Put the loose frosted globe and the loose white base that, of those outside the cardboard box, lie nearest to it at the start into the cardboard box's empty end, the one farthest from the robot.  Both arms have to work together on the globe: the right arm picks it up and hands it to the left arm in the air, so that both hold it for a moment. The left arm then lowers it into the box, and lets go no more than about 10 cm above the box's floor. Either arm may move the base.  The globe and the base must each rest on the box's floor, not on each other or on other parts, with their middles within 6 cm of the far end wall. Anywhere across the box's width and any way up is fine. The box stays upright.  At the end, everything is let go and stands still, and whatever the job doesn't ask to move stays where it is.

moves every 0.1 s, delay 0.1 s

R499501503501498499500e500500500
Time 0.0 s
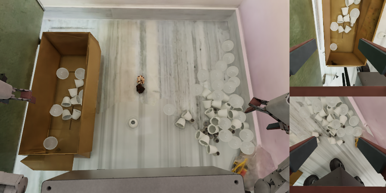C576 R599659272500600497576498435078e592642217 L399654286500600500600500503079e394634225

R493506510501494498500e501501499 L497501501
R487509521503488497500e503500500 L497501501
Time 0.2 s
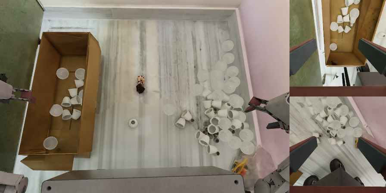C576 R599659273501600498577498437078e592642217 L399654286500600500600500502079e394634225

R480512531505483495500e504501500
R470517538506479494500e506501501
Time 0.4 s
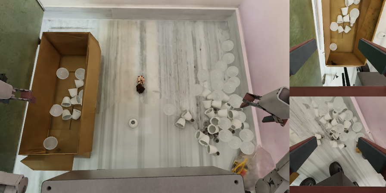C576 R595660280504600503583499445078e593642218 L399654286500600500600500502079e394634225

R460521540507475495500e507501501
R450528537507473496500e508501501
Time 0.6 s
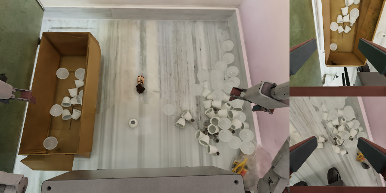C576 R588664289506599510592498460078e595642219 L399654286500600500600500503079e394634225

R442535531505473496500e510500501
R439542523504474497500e511500503
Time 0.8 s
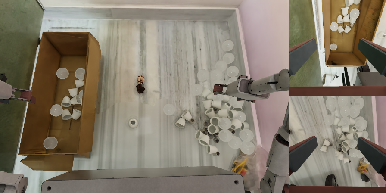C576 R576669298506598518598498479078e597642219 L399654286500600500600500503079e394634225

R438550513503474498500e512500501
R443555503501477499500e512500502
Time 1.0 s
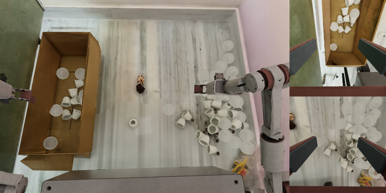C576 R562678303503597523600497499078e599642220 L399654286500600500600500503079e394634225

R450558494499480500500e513499502
R458559487498482501500e512499502
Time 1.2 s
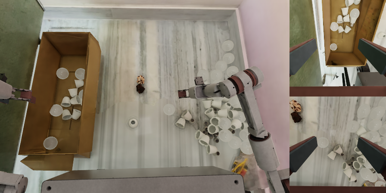C576 R549689303499597524599497516078e602642221 L399654286500600500600500503079e394634225

R468557481497486501500e512499501
R479552480497489500500e510499501
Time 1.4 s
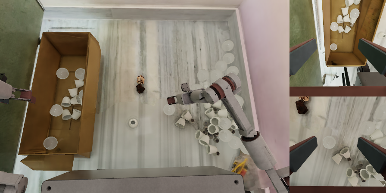C576 R540701301494597523596499528078e605641222 L399654286500600500600500503079e394634225

R487543481497492500500e508499501
R493533486498495500500e506499500
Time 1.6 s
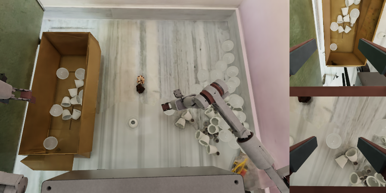C576 R536711297492597521594500535078e607641222 L399654286500600500600500503079e394634225

R497521489498497499500e503500500
R500510493e500501499
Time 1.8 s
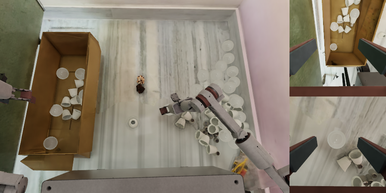C576 R535716295491598520593500537078e608641222 L399654286500600500600500503079e394634225

R500505496
R500504496
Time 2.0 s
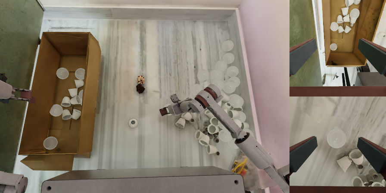C576 R535717295492598520592500538078e608640223 L399654286500600500600500503079e394634225

R500504496
R500504496
R500503496
R500504495
R500504495
R500504496
R500504496
R500504496
R500503496
R500503496
R500504496
R498519497e496503496
R497546499e489505493
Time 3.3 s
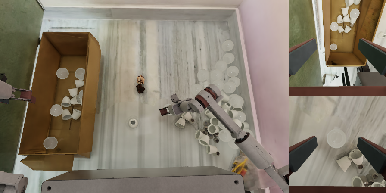C576 R535719295492598520593500538078e608640223 L399654286500600500600500503079e394634225

R498549499e489505493
R499525496e495503495
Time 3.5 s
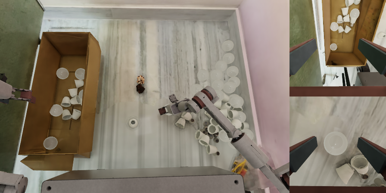C576 R535728296492598520593500538078e606641222 L399654286500600500600500503079e394634225

R500507496
R500502497
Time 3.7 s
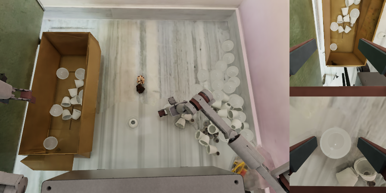C576 R535732295493598519593500538078e605642221 L399654286500600500600500503079e394634225

R500502497
R500502497
R500503497
R500502499
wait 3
R500501499501500500469
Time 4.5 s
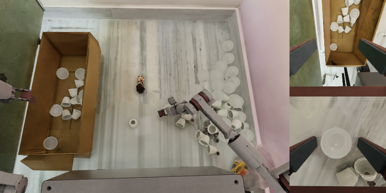C576 R535732295493598519593500538078e604642221 L399654286500600500600500503079e394634225

R500500499501500500469
R500500499500500500478
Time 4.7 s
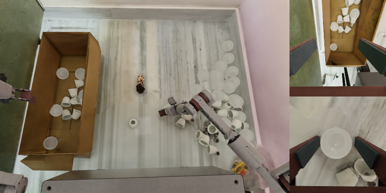C576 R534732295492598520592499538064e604642221 L399654286500600500600500503079e394634225

R500500499500500500490
R500501499500500500490
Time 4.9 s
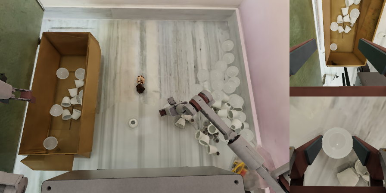C576 R534732295492598520592500538058e605642221 L399654286500600500600500503079e394634225

R500501500500500500490
R500494500
R500488500
R500487500
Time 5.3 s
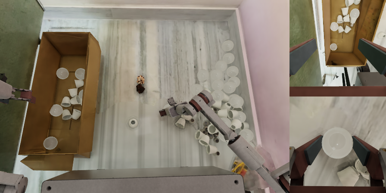C576 R534731294492598520592499539058e605642221 L399654286500600500600500503079e394634225

R500490500
R500496500
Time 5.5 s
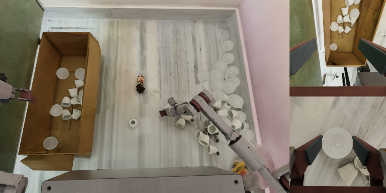C576 R534729294493598520592499539058e605642221 L399654286500600500600500503079e394634225

hold
hold
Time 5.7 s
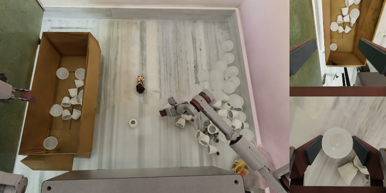C576 R534728294493598520592499539058e606642221 L399654286500600500600500503079e394634225

hold
R493497504500501502490e499499503
R473488512502503508490e496495510
R448474523504506515490e492491518
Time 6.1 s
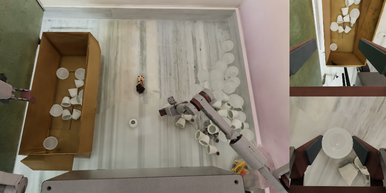C576 R531727296489597520593502537058e605641222 L399654286500600500600500503079e394634225

R427460532504509521490e487486527
R412445537503511526490e484480534
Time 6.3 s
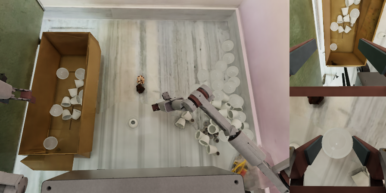C576 R518720301477594524594515531058e604639226 L399654286500600500600500503079e394634225

R403429538501512530490e482476537
R402417537499513532490e481472538
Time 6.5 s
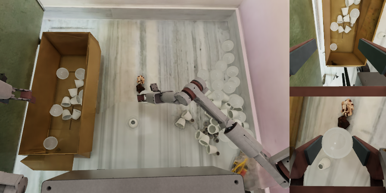C576 R497706308459587527591535522058e600634234 L399654286500600500600500503079e394634225

R405405534497514534490e480468538
R415401530494513533490e481466536
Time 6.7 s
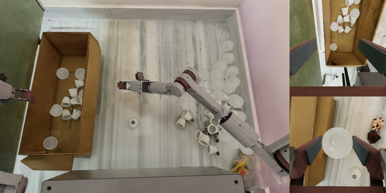C576 R475687315441575531580559511058e595628241 L399654286500600500600500503079e394634225

R426401526492512531490e480464534
R438404523491511529490e482464530
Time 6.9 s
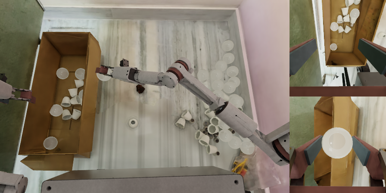C576 R457665321427560533563578499058e591621249 L399654286500600500600500503079e394634225

R451415519491509525490e484468524
R463428516491507521490e486472519
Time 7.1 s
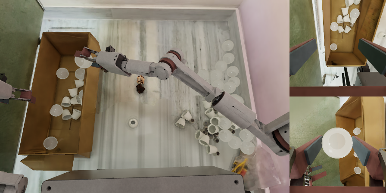C576 R444645325418546535544589487058e587614255 L399654286500600500600500503079e394634225

R476448510493505515490e491479514
R487470506497503508490e495487508
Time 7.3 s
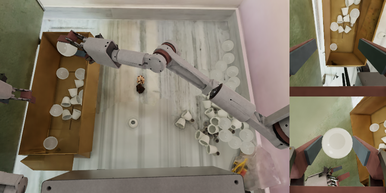C576 R437631328414536536530593479058e585608258 L399654286500600500600500503079e394634225

R495489502e498495503
hold
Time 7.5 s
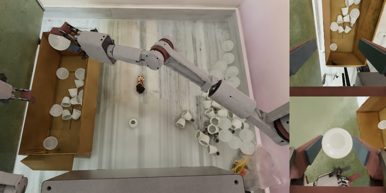C576 R435626329413533537525594476058e584606260 L399654286500600500600500503079e394634225

hold
hold
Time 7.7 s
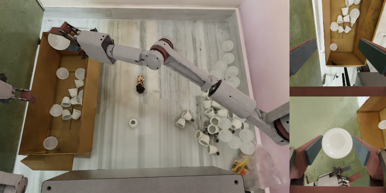C576 R435625329413532537525594476058e584606260 L399654286500600500600500503079e394634225

hold
L502499502500501500500e500499502
L505499508499506499500e500495507
L510498515498512498500e499490513
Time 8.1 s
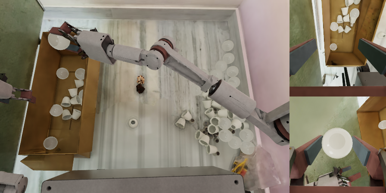C576 R435625329413532537525594476058e584606260 L400654286500600500600500501079e394633225

L514496521498516496500e498485519
L517494526497520495500e498480524
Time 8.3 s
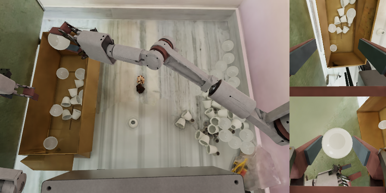C576 R435625329413532537525594476058e584606260 L402653290503600498599497490079e393631229

L520492530497523494500e498475528
L523489532497525493500e497470531
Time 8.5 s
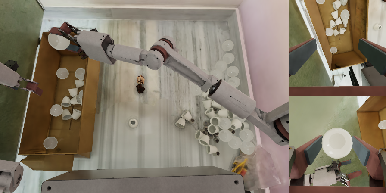C576 R435625329413532537525594476058e584606260 L406652296507600495596492473079e393626234

L523487530497525492500e497466532
L523484530497526490500e497462532
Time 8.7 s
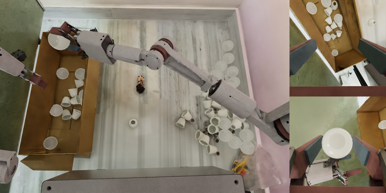C576 R435625329413532537525594476058e584606260 L411650303511599491588486455079e392620241

L523480529497526488500e497458532
L521476527498524487500e496455530
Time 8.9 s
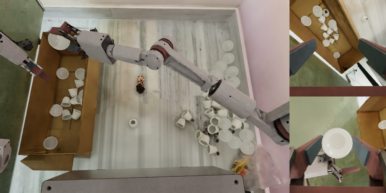C576 R435625329413532537525594476058e584606260 L417647310518597486575477438079e391612247

L520473525499523486500e496453528
L519470523500521485500e497453524
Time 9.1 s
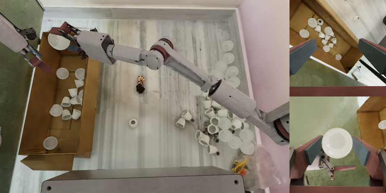C576 R435625329413532537525594476058e584606260 L422642315525595481558469425079e390602253

L516467521501517485500e497453521
L514466519503514485500e496455517
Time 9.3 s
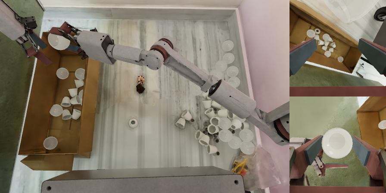C576 R435625329413532537525594476058e584606260 L426635320533592477542464417079e389592258

L512467517504512486500e497458513
L509469515504510487500e498461511
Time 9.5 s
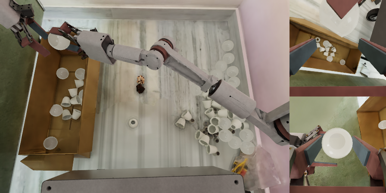C576 R435625329413532537525594476058e584606260 L429628324540588475528462412079e388583261

L507472513503508489500e499465508
L505475511503505491500e499470506
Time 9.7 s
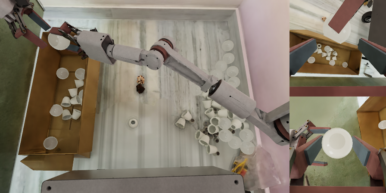C576 R435625329413532537525594476058e584606260 L430622327547585475518463409079e388575264

L504481508503503493500e498481503
L502489504502502496500e499490501
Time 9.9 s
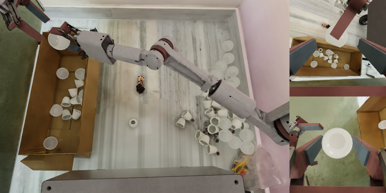C576 R435625329413532537525594476058e584606260 L432617329551582475512464407079e387570265

L500496501e500496501
hold
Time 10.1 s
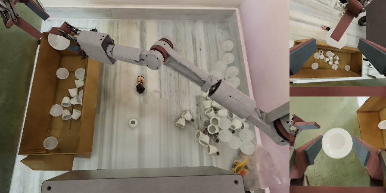C576 R435625329413532537525594476058e584606260 L432616330553581475510465407079e387568265

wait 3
L507512498e501512498
L520534492e502535493
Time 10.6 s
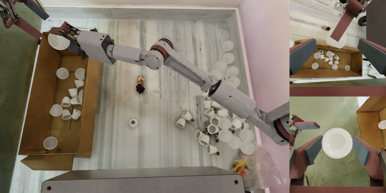C576 R435625329413532537525594476058e584606260 L432616330553581475510465407079e387569265

L522538489e502540491
L510521493e501521495
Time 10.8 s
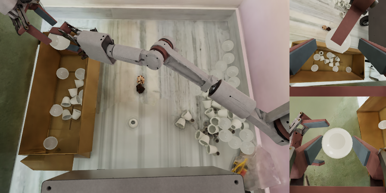C576 R435625329413532537525594476058e584606260 L436624328553581476510465407079e387576263

L502504498
hold
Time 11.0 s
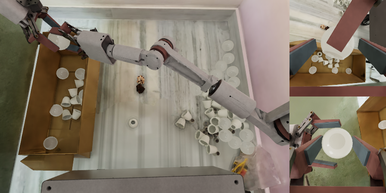C576 R435625329413532537525594476058e584606260 L438628327553581475510465407079e388580263

hold
hold
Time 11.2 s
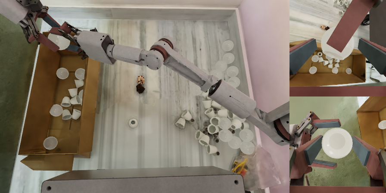C576 R435625329413532537525594476058e584606260 L438628327553581475510465407079e388580263

hold
L500500500500500500467
L500500500500500500467
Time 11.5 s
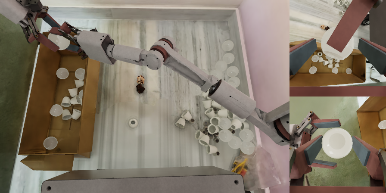C576 R435625329413532537525594476058e584606260 L438628327553581475510465407075e388580263

L500501500500500500476
L500501500500500500489
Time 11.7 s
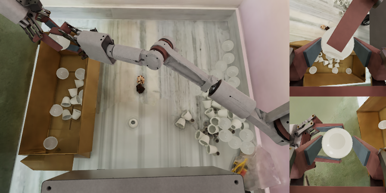C576 R435625329413533537525594476058e584606260 L438628327553581475510465407058e388580263

L500500500500500500489
L500499500500500500489
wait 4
R500500500500500500521
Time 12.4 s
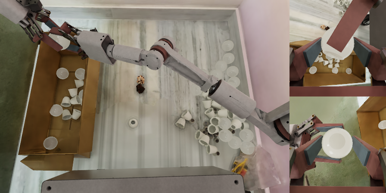C576 R435625329413533537525594476058e584606260 L438628327553581475510465407058e388580263

R500500500500500500521
R500500500500500500516
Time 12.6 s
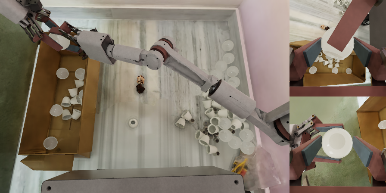C576 R435625329413533537525594476068e584606260 L438628327553581475510465407058e388580263

hold
hold
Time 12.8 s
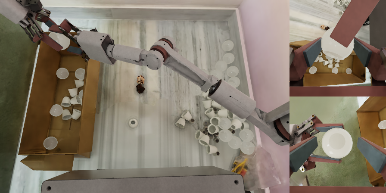C576 R435625329413533537525594476078e584606260 L438628327553581475510465407058e388580263

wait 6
R531506527497504499500e515501501
R592514571493512497500e542502501
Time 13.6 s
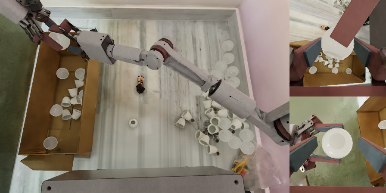C576 R437626330413533537525593475078e585606260 L438628327553581475510465407058e388580263

R607514576493513497500e549502500
R556505537497507499500e525501499
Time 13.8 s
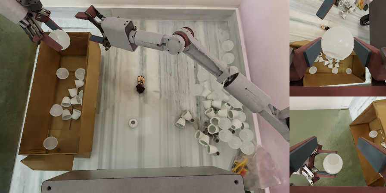C576 R457629347418538543525591468078e593606260 L438628327553581475510465407058e388580263

R510500507
hold
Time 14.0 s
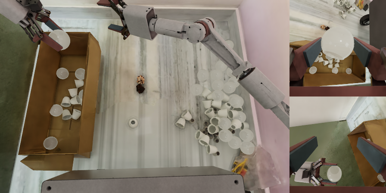C576 R466629354420539546524591466078e598606260 L438628327553581475510465407058e388580263

hold
hold
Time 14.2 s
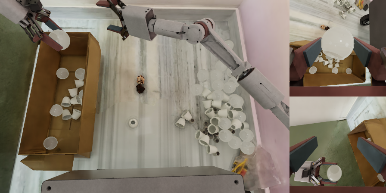C576 R466629353420539546524591466078e598606260 L438628327553581475510465407058e388580263

hold
L500504502500499501490e500501500
L500513507500495502490e500505499
L498525513499490504490e499510497
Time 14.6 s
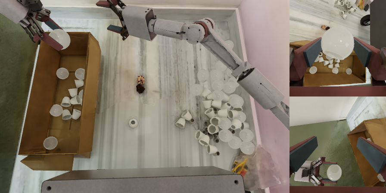C576 R466629353420539546524591466078e598606260 L438628328553582476512465407058e388580262

L497537518499485506490e500513496
L495547522499481508490e499518494
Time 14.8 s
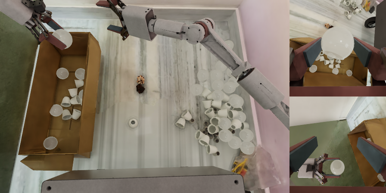C576 R466629353420539546524591466078e598606260 L438635332552583481523465409058e388582262

L491556525499479508490e500520493
L488563527501477509490e500523492
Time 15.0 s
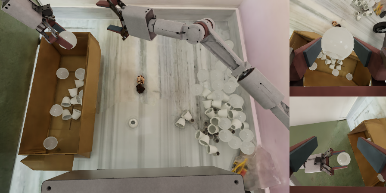C576 R466629353420539546524591466078e598606260 L437645338549586489539467414058e388586261

L485568528502475510490e499526489
L481571527503474509490e500526489
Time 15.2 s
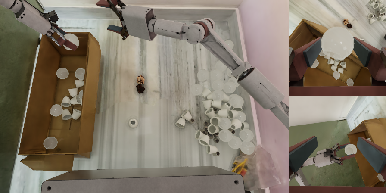C576 R466629353420539546524591466078e598606260 L434659344544590499557471423058e388591259

L479570525504475508490e500527487
L478569522506476507490e501527486
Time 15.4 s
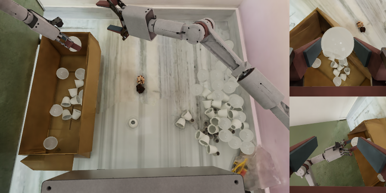C576 R466629353420539546524591466078e598606260 L430674351537592510573477436058e388597256

L479565519507478506490e500528484
L480560515507480505490e501526485
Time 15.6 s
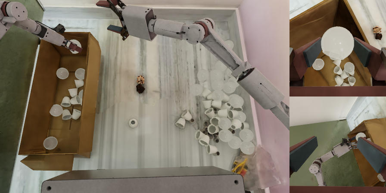C576 R466629353420539546524591466078e598606260 L425689356530593521585484450058e388602253

L484554512509482503490e500526483
L489547508510485501490e498525482
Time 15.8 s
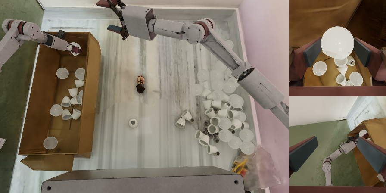C576 R466629353420539546524591466078e598606260 L420701360523592532592490463058e389608250

L494543503509488499490e500522483
L497537501508490498490e501520485
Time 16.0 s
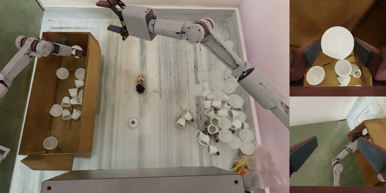C576 R466629353420539546524591466078e598606260 L419710362519589541596492473058e389613246

L500530499507492497490e501517486
L503525497506494497490e501515487
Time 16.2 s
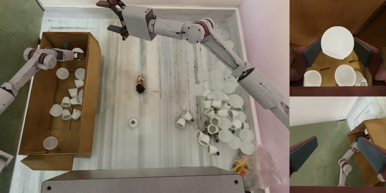C576 R466629353420539546524591466078e598606260 L418717363517586548598492480058e389617243

L505519496505496497490e500512490
L504514495503498498490e499509492
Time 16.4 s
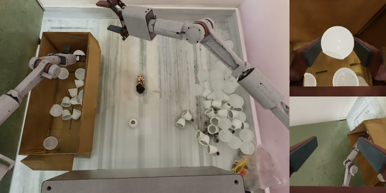C576 R466629353420539546524591466078e598606260 L419722363517583553598491484058e389620241

L502508497502499499490e500505495
L501503499e500502498
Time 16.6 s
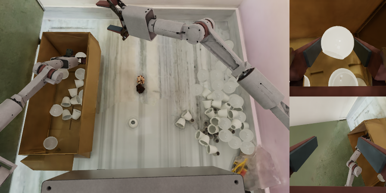C576 R466629353420539546524591466078e598606260 L420724362517582555598490485058e389621239

L500502499
hold
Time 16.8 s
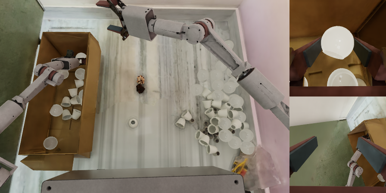C576 R466629353420539546524591466078e598606260 L420725362517581555598489485058e389622239

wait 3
L502504501
L504507502
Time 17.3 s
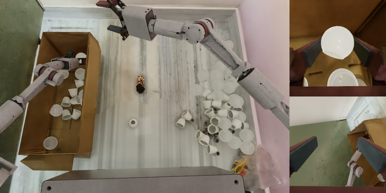C576 R466629353420539546524591466078e598606260 L420725362517581555598490485058e390622239

L505508502
L506507503
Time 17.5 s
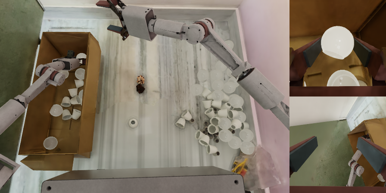C576 R466629353420539546524591466078e598606260 L420727362517581555598490485058e392621240

L505506503
L503504502
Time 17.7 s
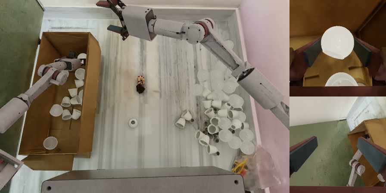C576 R466629353420539546524591466078e598606260 L421729363517582555598490485058e395620242

L501501501500500500514
L500500500500500500511
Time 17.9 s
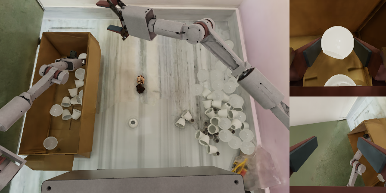C576 R466629353420539546524591466078e598606260 L422729363517582555598490485059e396619243

L500500500500500500508
hold
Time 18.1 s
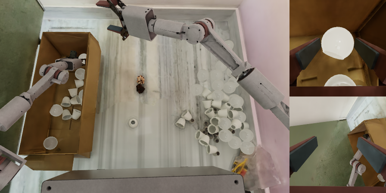C576 R466629353420539546524591466078e598606260 L422729363517582555598490485067e397619243

hold
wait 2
L499496496
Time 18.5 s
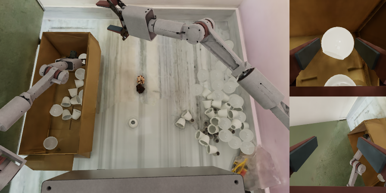C576 R466629353420539546524591466078e598606260 L422729363517582555598490485068e396619243

L498491493
L496490491
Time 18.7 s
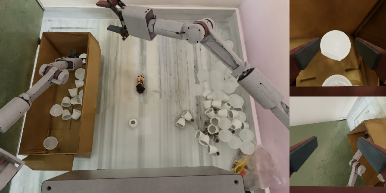C576 R466629353420539546524591466078e598606260 L423727363517581556598489485068e394621241

L496489492
L498490494
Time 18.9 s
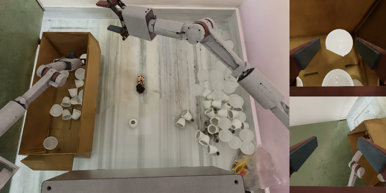C576 R466629353420539546524591466078e598606260 L422725361517581556598489485068e390623238

L498496496
hold
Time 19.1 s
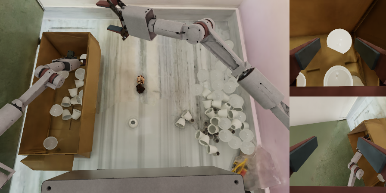C576 R466629353420539546524591466078e598606260 L422723360517581556598490485068e387624236

hold
hold
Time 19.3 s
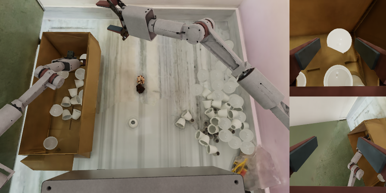C576 R466629353420539546524591466078e598606260 L422723360517581556598490485068e387624236

L499498501e501498502
L497493503498501501500e501496505
L495485506497503503500e502492508
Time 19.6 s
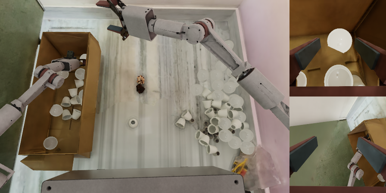C576 R466629353420539546524591466078e598606260 L421723359517582555598490484068e387624236

L496476509497504503500e501489511
L498470509495506503500e501486513
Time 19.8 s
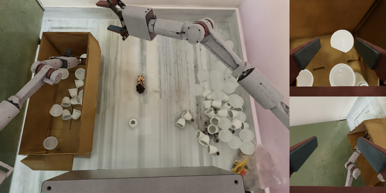C576 R466629353420539546524591466078e598606260 L420720360516584552598493482068e387622238

L500463508494508502500e501483516
L503456505494511501500e500481516
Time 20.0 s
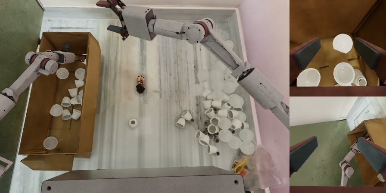C576 R466629353420539546524591466078e598606260 L419713361517587547597494476068e387619241

L508449504495514500500e500479517
L513445501495516499500e501478517
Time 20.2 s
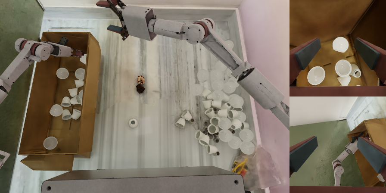C576 R466629353420539546524591466078e598606260 L420704362520589540594493467068e387614245

L517440497495518497500e502476517
L520436493496520495500e502476516
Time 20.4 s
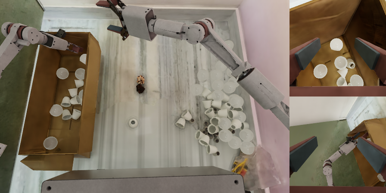C576 R466629353420539546524591466078e598606260 L423692360526591533589490455068e387610248

L521435491498521495500e501477514
L521436489500522494500e501478513
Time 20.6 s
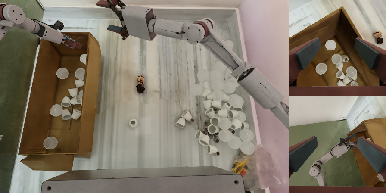C576 R466629353420539546524591466078e598606260 L427679358534591525580486442068e387604252

L519439487501521493500e501480511
L516445487501518494500e501482509
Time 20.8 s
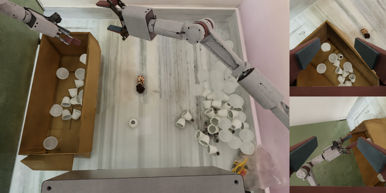C576 R466629353420539546524591466078e598606260 L432665355542589518568482429068e387600254

L513455487502516495500e501484508
L509466491502512496500e501489505
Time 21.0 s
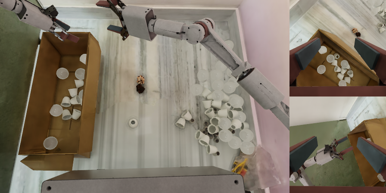C576 R466629353420539546524591466078e598606260 L435654352548587512557480420068e387596256

L504480495501506498500e501493504
L502493499e500497501
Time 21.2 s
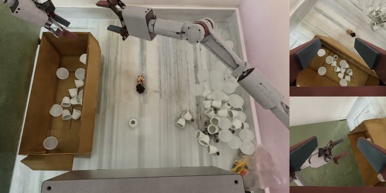C576 R466629353420539546524591466078e598606260 L437648350551585510550480416068e387594257

hold
hold
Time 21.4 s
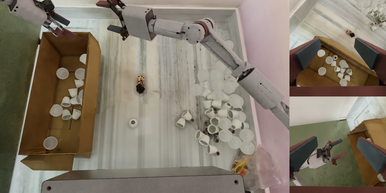C576 R466629353420539546524591466078e598606260 L437647350552585509549479415068e387594257

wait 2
L503506497501503501500e500502499
L512523490503509503500e501508497
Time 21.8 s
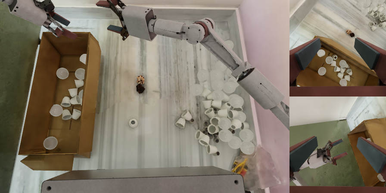C576 R466629353420539546524591466078e598606260 L437647350552585509549480415068e387594257

L525544479505517505500e503517493
L536563465506524506500e505524490
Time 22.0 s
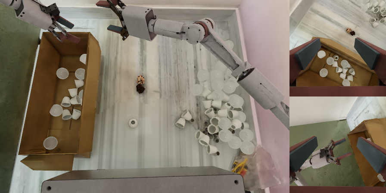C576 R466629353420539546524591466078e598606260 L441653348550586508541484410068e388596256

L545578450507530506500e506529486
L550586434506534505500e507532483
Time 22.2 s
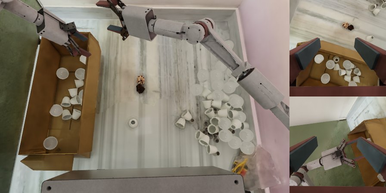C576 R466629353420539546524591466078e598606260 L450668340547588503522491403068e389602254

L553589419505536503500e508533480
L552585407504537501500e507532479
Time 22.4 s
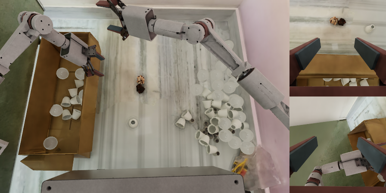C576 R466629353420539546524591466078e598606260 L461687325544590495495497400068e390609250

L546576403503534499500e507530479
L537562409501529497500e506526480
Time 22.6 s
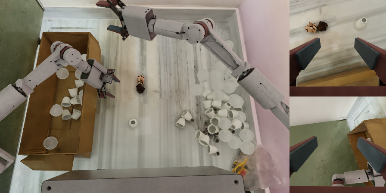C576 R466629353420539546524591466078e598606260 L473704306541590486468500405068e392615246

L527545425500522497500e506519485
L515525455500512498500e503511491
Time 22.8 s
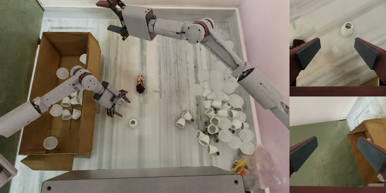C576 R466629353420539546524591466078e598606260 L481716287540589479449502414068e393620242

L505509482499505499500e502504497
L501501497
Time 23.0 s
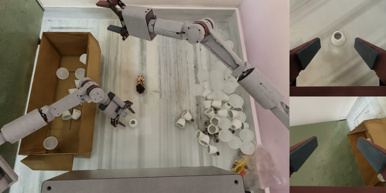C576 R466629353420539546524591466078e598606260 L485720280540589476443503418068e394622240

hold
hold
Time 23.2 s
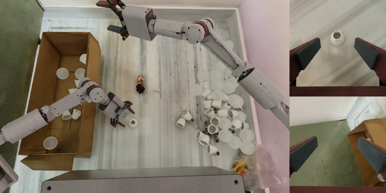C576 R466629353420539546524591466078e598606260 L484721279539588475443502418068e394622240

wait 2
L506512497e508504498
L516534491499498501500e526510494
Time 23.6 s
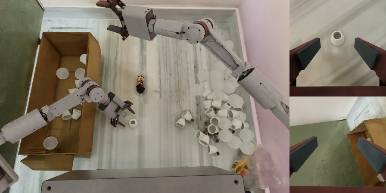C576 R466629353420539546524591466078e598606260 L485721280540588475443503418068e396623240

L518536488498498501500e529511493
L508518491e514505496
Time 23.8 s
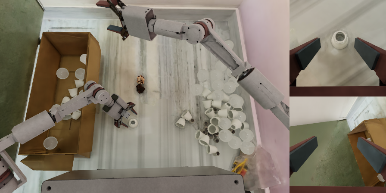C576 R466629353420539546524591466078e598606260 L488728278540588475444502417068e400624239

L503503497
hold
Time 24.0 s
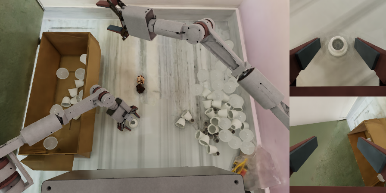C576 R466629353420539546524591466078e598606260 L491731276539588474444501417068e404625238

hold
hold
L500500500500500500460
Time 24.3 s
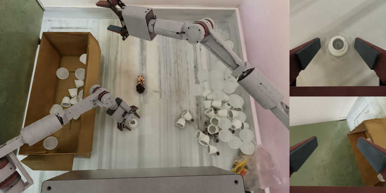C576 R466629353420539546524591466078e598606260 L491731276539588474444501417068e404625238

L500500500500500500460
L500500500500500500469
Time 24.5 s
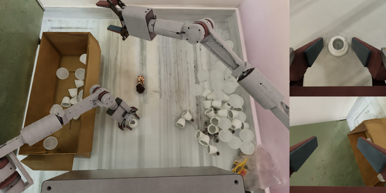C576 R466629353420539546524591466078e598606260 L491731276539588474444501417049e404625238

L500500500500499500487
L500500500500499500487
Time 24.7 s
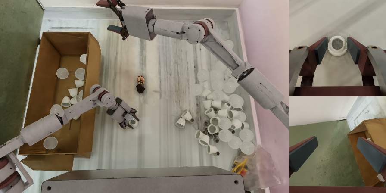C576 R466629353420539546524591466078e598606260 L491731276540588474444501417040e404625238

L499500500500500500487
hold
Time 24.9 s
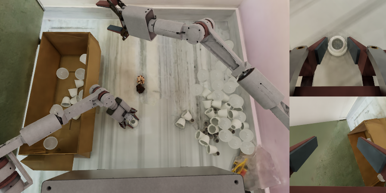C576 R466629353420539546524591466078e598606260 L490731277540588475445501417040e403625238

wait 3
L500496505500498500490e499499501
L497483521499493500490e496497502
L491465541499486501490e492495505
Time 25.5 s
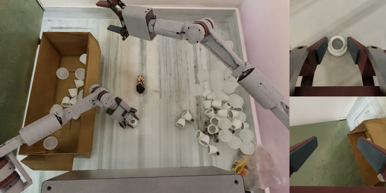C576 R466629353420539546524591466078e598606260 L490729278540588475447500415040e403625239

L484447560499479501490e487492506
L475435571499474500490e484490507
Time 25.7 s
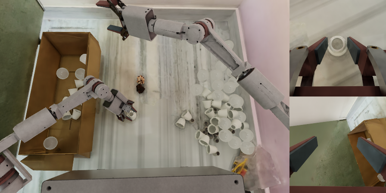C576 R466629353420539546524591466078e598606260 L487721288542588479459499409040e401624240

L465424578499470500490e482489507
L452417580500467500490e482488507
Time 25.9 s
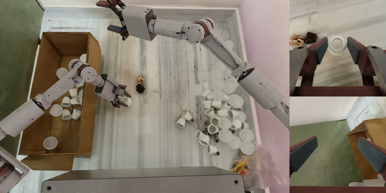C576 R466629353420539546524591466078e598606260 L480706304545588488479497402040e397622241

L444414575500466498490e482489506
L438417566500467498490e484488506
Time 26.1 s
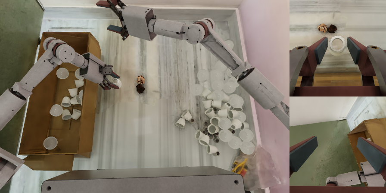C576 R466629353420539546524591466078e598606260 L469688320547588499505496400041e394619243

L437424554500469498490e486489505
L443434540501474497490e488491503
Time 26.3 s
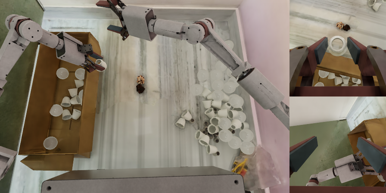C576 R466629353420539546524591466078e598606260 L455670333547588510530496405041e390617244

L455451527501480497490e491494502
L472471515500488498490e495496501
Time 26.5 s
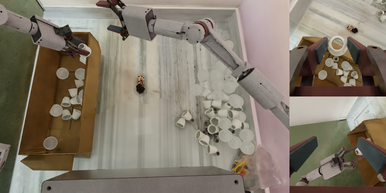C576 R466629353420539546524591466078e598606260 L443657341546587520547495412041e388615244

L490489506500496499490e498498501
L498498502
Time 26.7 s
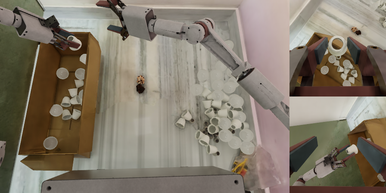C576 R466629353420539546524591466078e598606260 L437652343545586523553495415041e387614245

hold
hold
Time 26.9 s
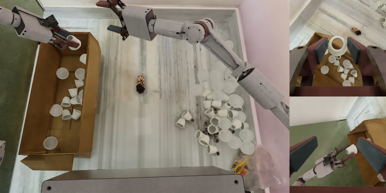C576 R466629353420539546524591466078e598606260 L437652343545586523553495415041e387614245

hold
L500502501500498500490e500501499
L498510505499494500490e501502499
L494522510497490501490e502502499
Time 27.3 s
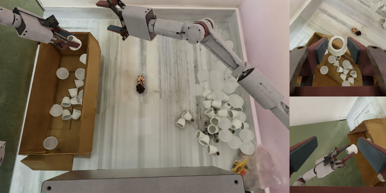C576 R466629353420539546524591466078e598606260 L437653344545586524556494417041e387614244

L491532515496486502490e503501500
L487540518495482503490e504502499
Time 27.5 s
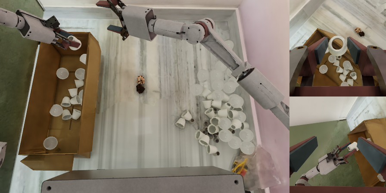C576 R466629353420539546524591466078e598606260 L435658347541587526563493423041e387615244

L484547518495479503490e504503499
L481551517497477503490e504505497
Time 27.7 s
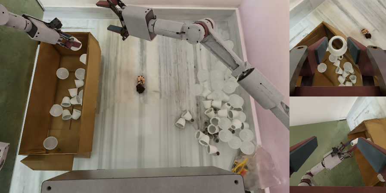C576 R466629353420539546524591466078e598606260 L432668351536589529575492434041e388615244

L477555516498476504490e504506497
L474558514498476504490e506505498
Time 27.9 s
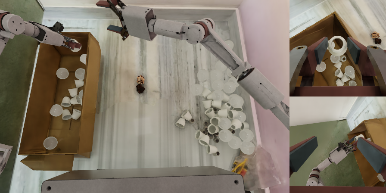C576 R466629353420539546524591466078e598606260 L427679356528590533586492449041e389616243

L472556512500478504490e506504498
L472554508501479504490e506505498
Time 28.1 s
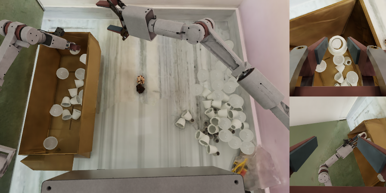C576 R466629353420539546524591466078e598606260 L421691359519591537594494466041e390617243

L473550505502481504490e506504498
L475546502503484504490e506504498
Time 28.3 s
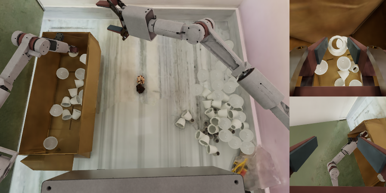C576 R466629353420539546524591466078e598606260 L415702361510591541598498482041e391618242

L477540502504486503490e505504498
L481535499503489502490e505503498
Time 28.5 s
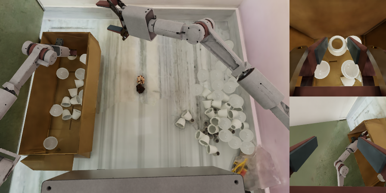C576 R466629353420539546524591466078e598606260 L409712362502590544600500495041e392619242

L484529497503492501490e504503498
L488523497503494501490e503503498
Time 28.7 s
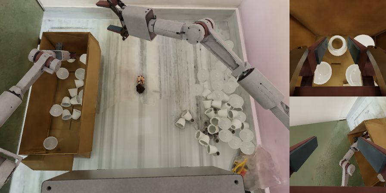C576 R466629353420539546524591466078e598606260 L405719362497588547600502502041e393620242

L492516497502495501490e503502499
L496510498e502501500
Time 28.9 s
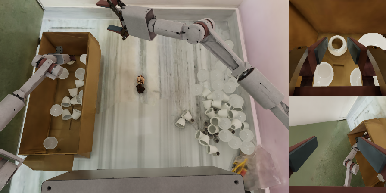C576 R466629353420539546524591466078e598606260 L403723361495587548600502507041e394621241

L499504499e501500500
hold
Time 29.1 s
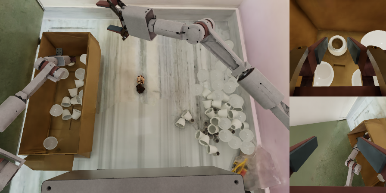C576 R466629353420539546524591466078e598606260 L402725360494587548600502508041e394621241

hold
hold
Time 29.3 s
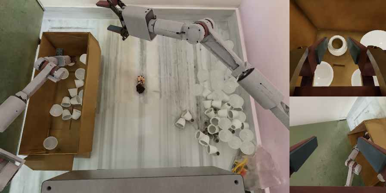C576 R466629353420539546524591466078e598606260 L403725360494587548600502508041e394621241

hold
L499504503
L499507505
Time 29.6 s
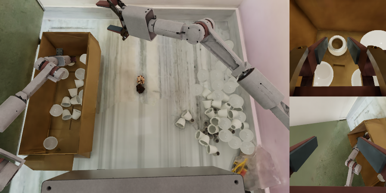C576 R466629353420539546524591466078e598606260 L402726361494587548600503508041e395620241

L500507506
L500507505
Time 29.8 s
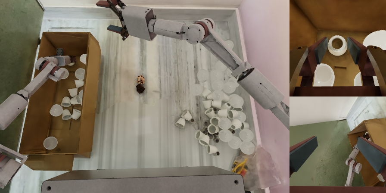C576 R466629353420539546524591466078e598606260 L402727362494587548600503508041e397618244

L499507504
L500504503
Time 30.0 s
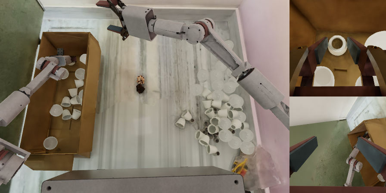C576 R466629353420539546524591466078e598606260 L402729363494587548600503508040e401615247

L499501500499500500514
L501499501500500500512
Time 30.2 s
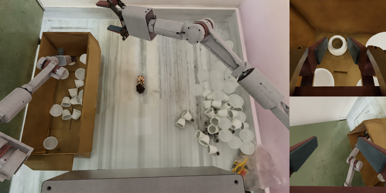C576 R466629353420539546524591466078e598606260 L402730363494587548600503508041e404612249

L500500500500500500509
hold
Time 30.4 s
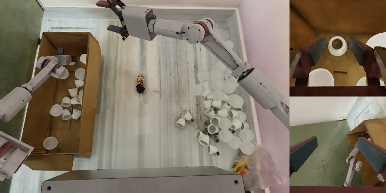C576 R466629353420539546524591466078e598606260 L402729363494587548600503508051e404612250

hold
hold
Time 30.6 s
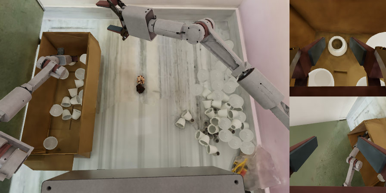C576 R466629353420539546524591466078e598606260 L402730363494587548600503508051e403613249

hold
L500494497
L501489494
L502488495
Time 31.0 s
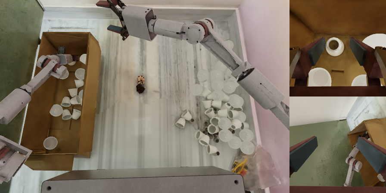C576 R466629353420539546524591466078e598606260 L403727363494587548600503507051e400616246

L498491492
L501490495
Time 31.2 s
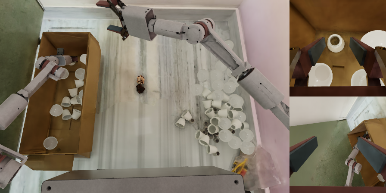C576 R466629353420539546524591466078e598606260 L403725361494588548600503507051e396620242

L500495497
hold
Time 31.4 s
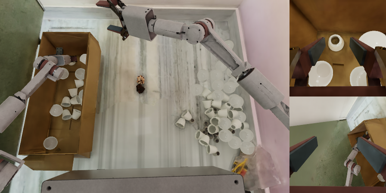C576 R466629353420539546524591466078e598606260 L403723360494587548600502507051e394621240

hold
hold
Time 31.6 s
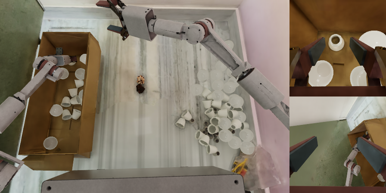C576 R466629353420539546524591466078e598606260 L403723360494587548600502507051e393622240

hold
L504491503e499499501
L513467511500503502500e497494505
L523440516500506505500e496489510
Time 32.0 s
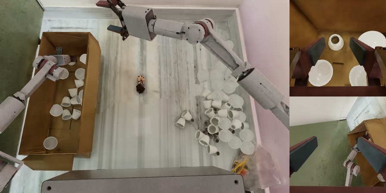C576 R466629353420539546524591466078e598606260 L404720360494588548600503507051e393621240

L530422515501507507500e494485513
L531419509501507507500e494484513
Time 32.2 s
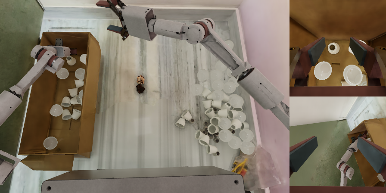C576 R466629353420539546524591466078e598606260 L409705364492587548600508503051e392619242

L525430502500507506500e495485512
L515456500500505503500e497490507
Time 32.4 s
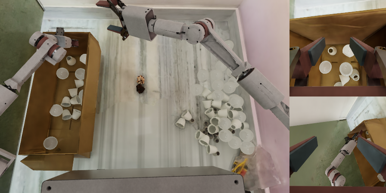C576 R466629353420539546524591466078e598606260 L415689365490587548599513497051e390615245

L506483501e499496503
L501497500
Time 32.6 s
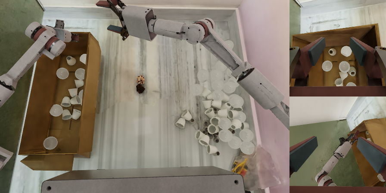C576 R466629353420539546524591466078e598606260 L418681366490587549599514495051e390614246

hold
hold
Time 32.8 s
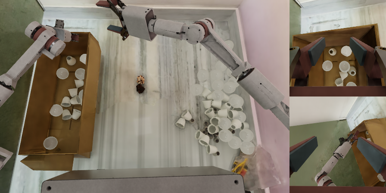C576 R466629353420539546524591466078e598606260 L418681365490587549599515494051e390613246

hold
hold
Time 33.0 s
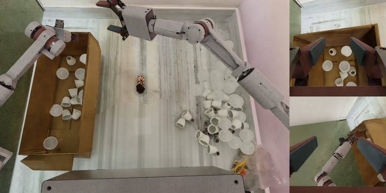C576 R466629353420539546524591466078e598606260 L418681365490587549599515494051e390613246

hold
hold
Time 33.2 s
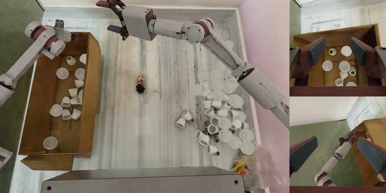C576 R466629353420539546524591466078e598606260 L418681365490587549599515494051e390613246

hold
hold
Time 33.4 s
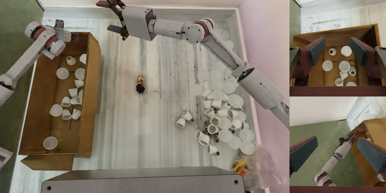C576 R466629353420539546524591466078e598606260 L418681365490587549599515494051e390613246

hold
hold
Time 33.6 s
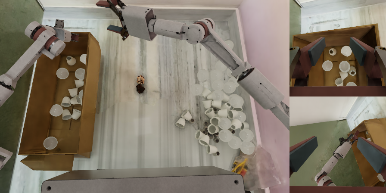C576 R466629353420539546524591466078e598606260 L418681365490587549599515494051e390613246

hold
hold
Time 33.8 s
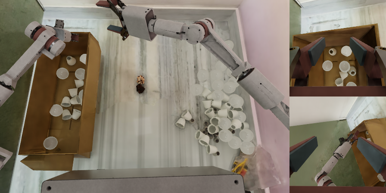C576 R466629353420539546524591466078e598606260 L418681365490587549599515494051e390613246

hold
hold
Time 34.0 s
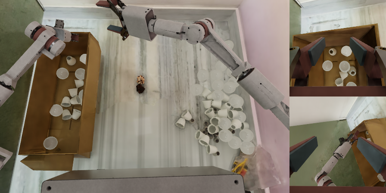C576 R466629353420539546524591466078e598606260 L418681365490587549599515494051e390613246

done
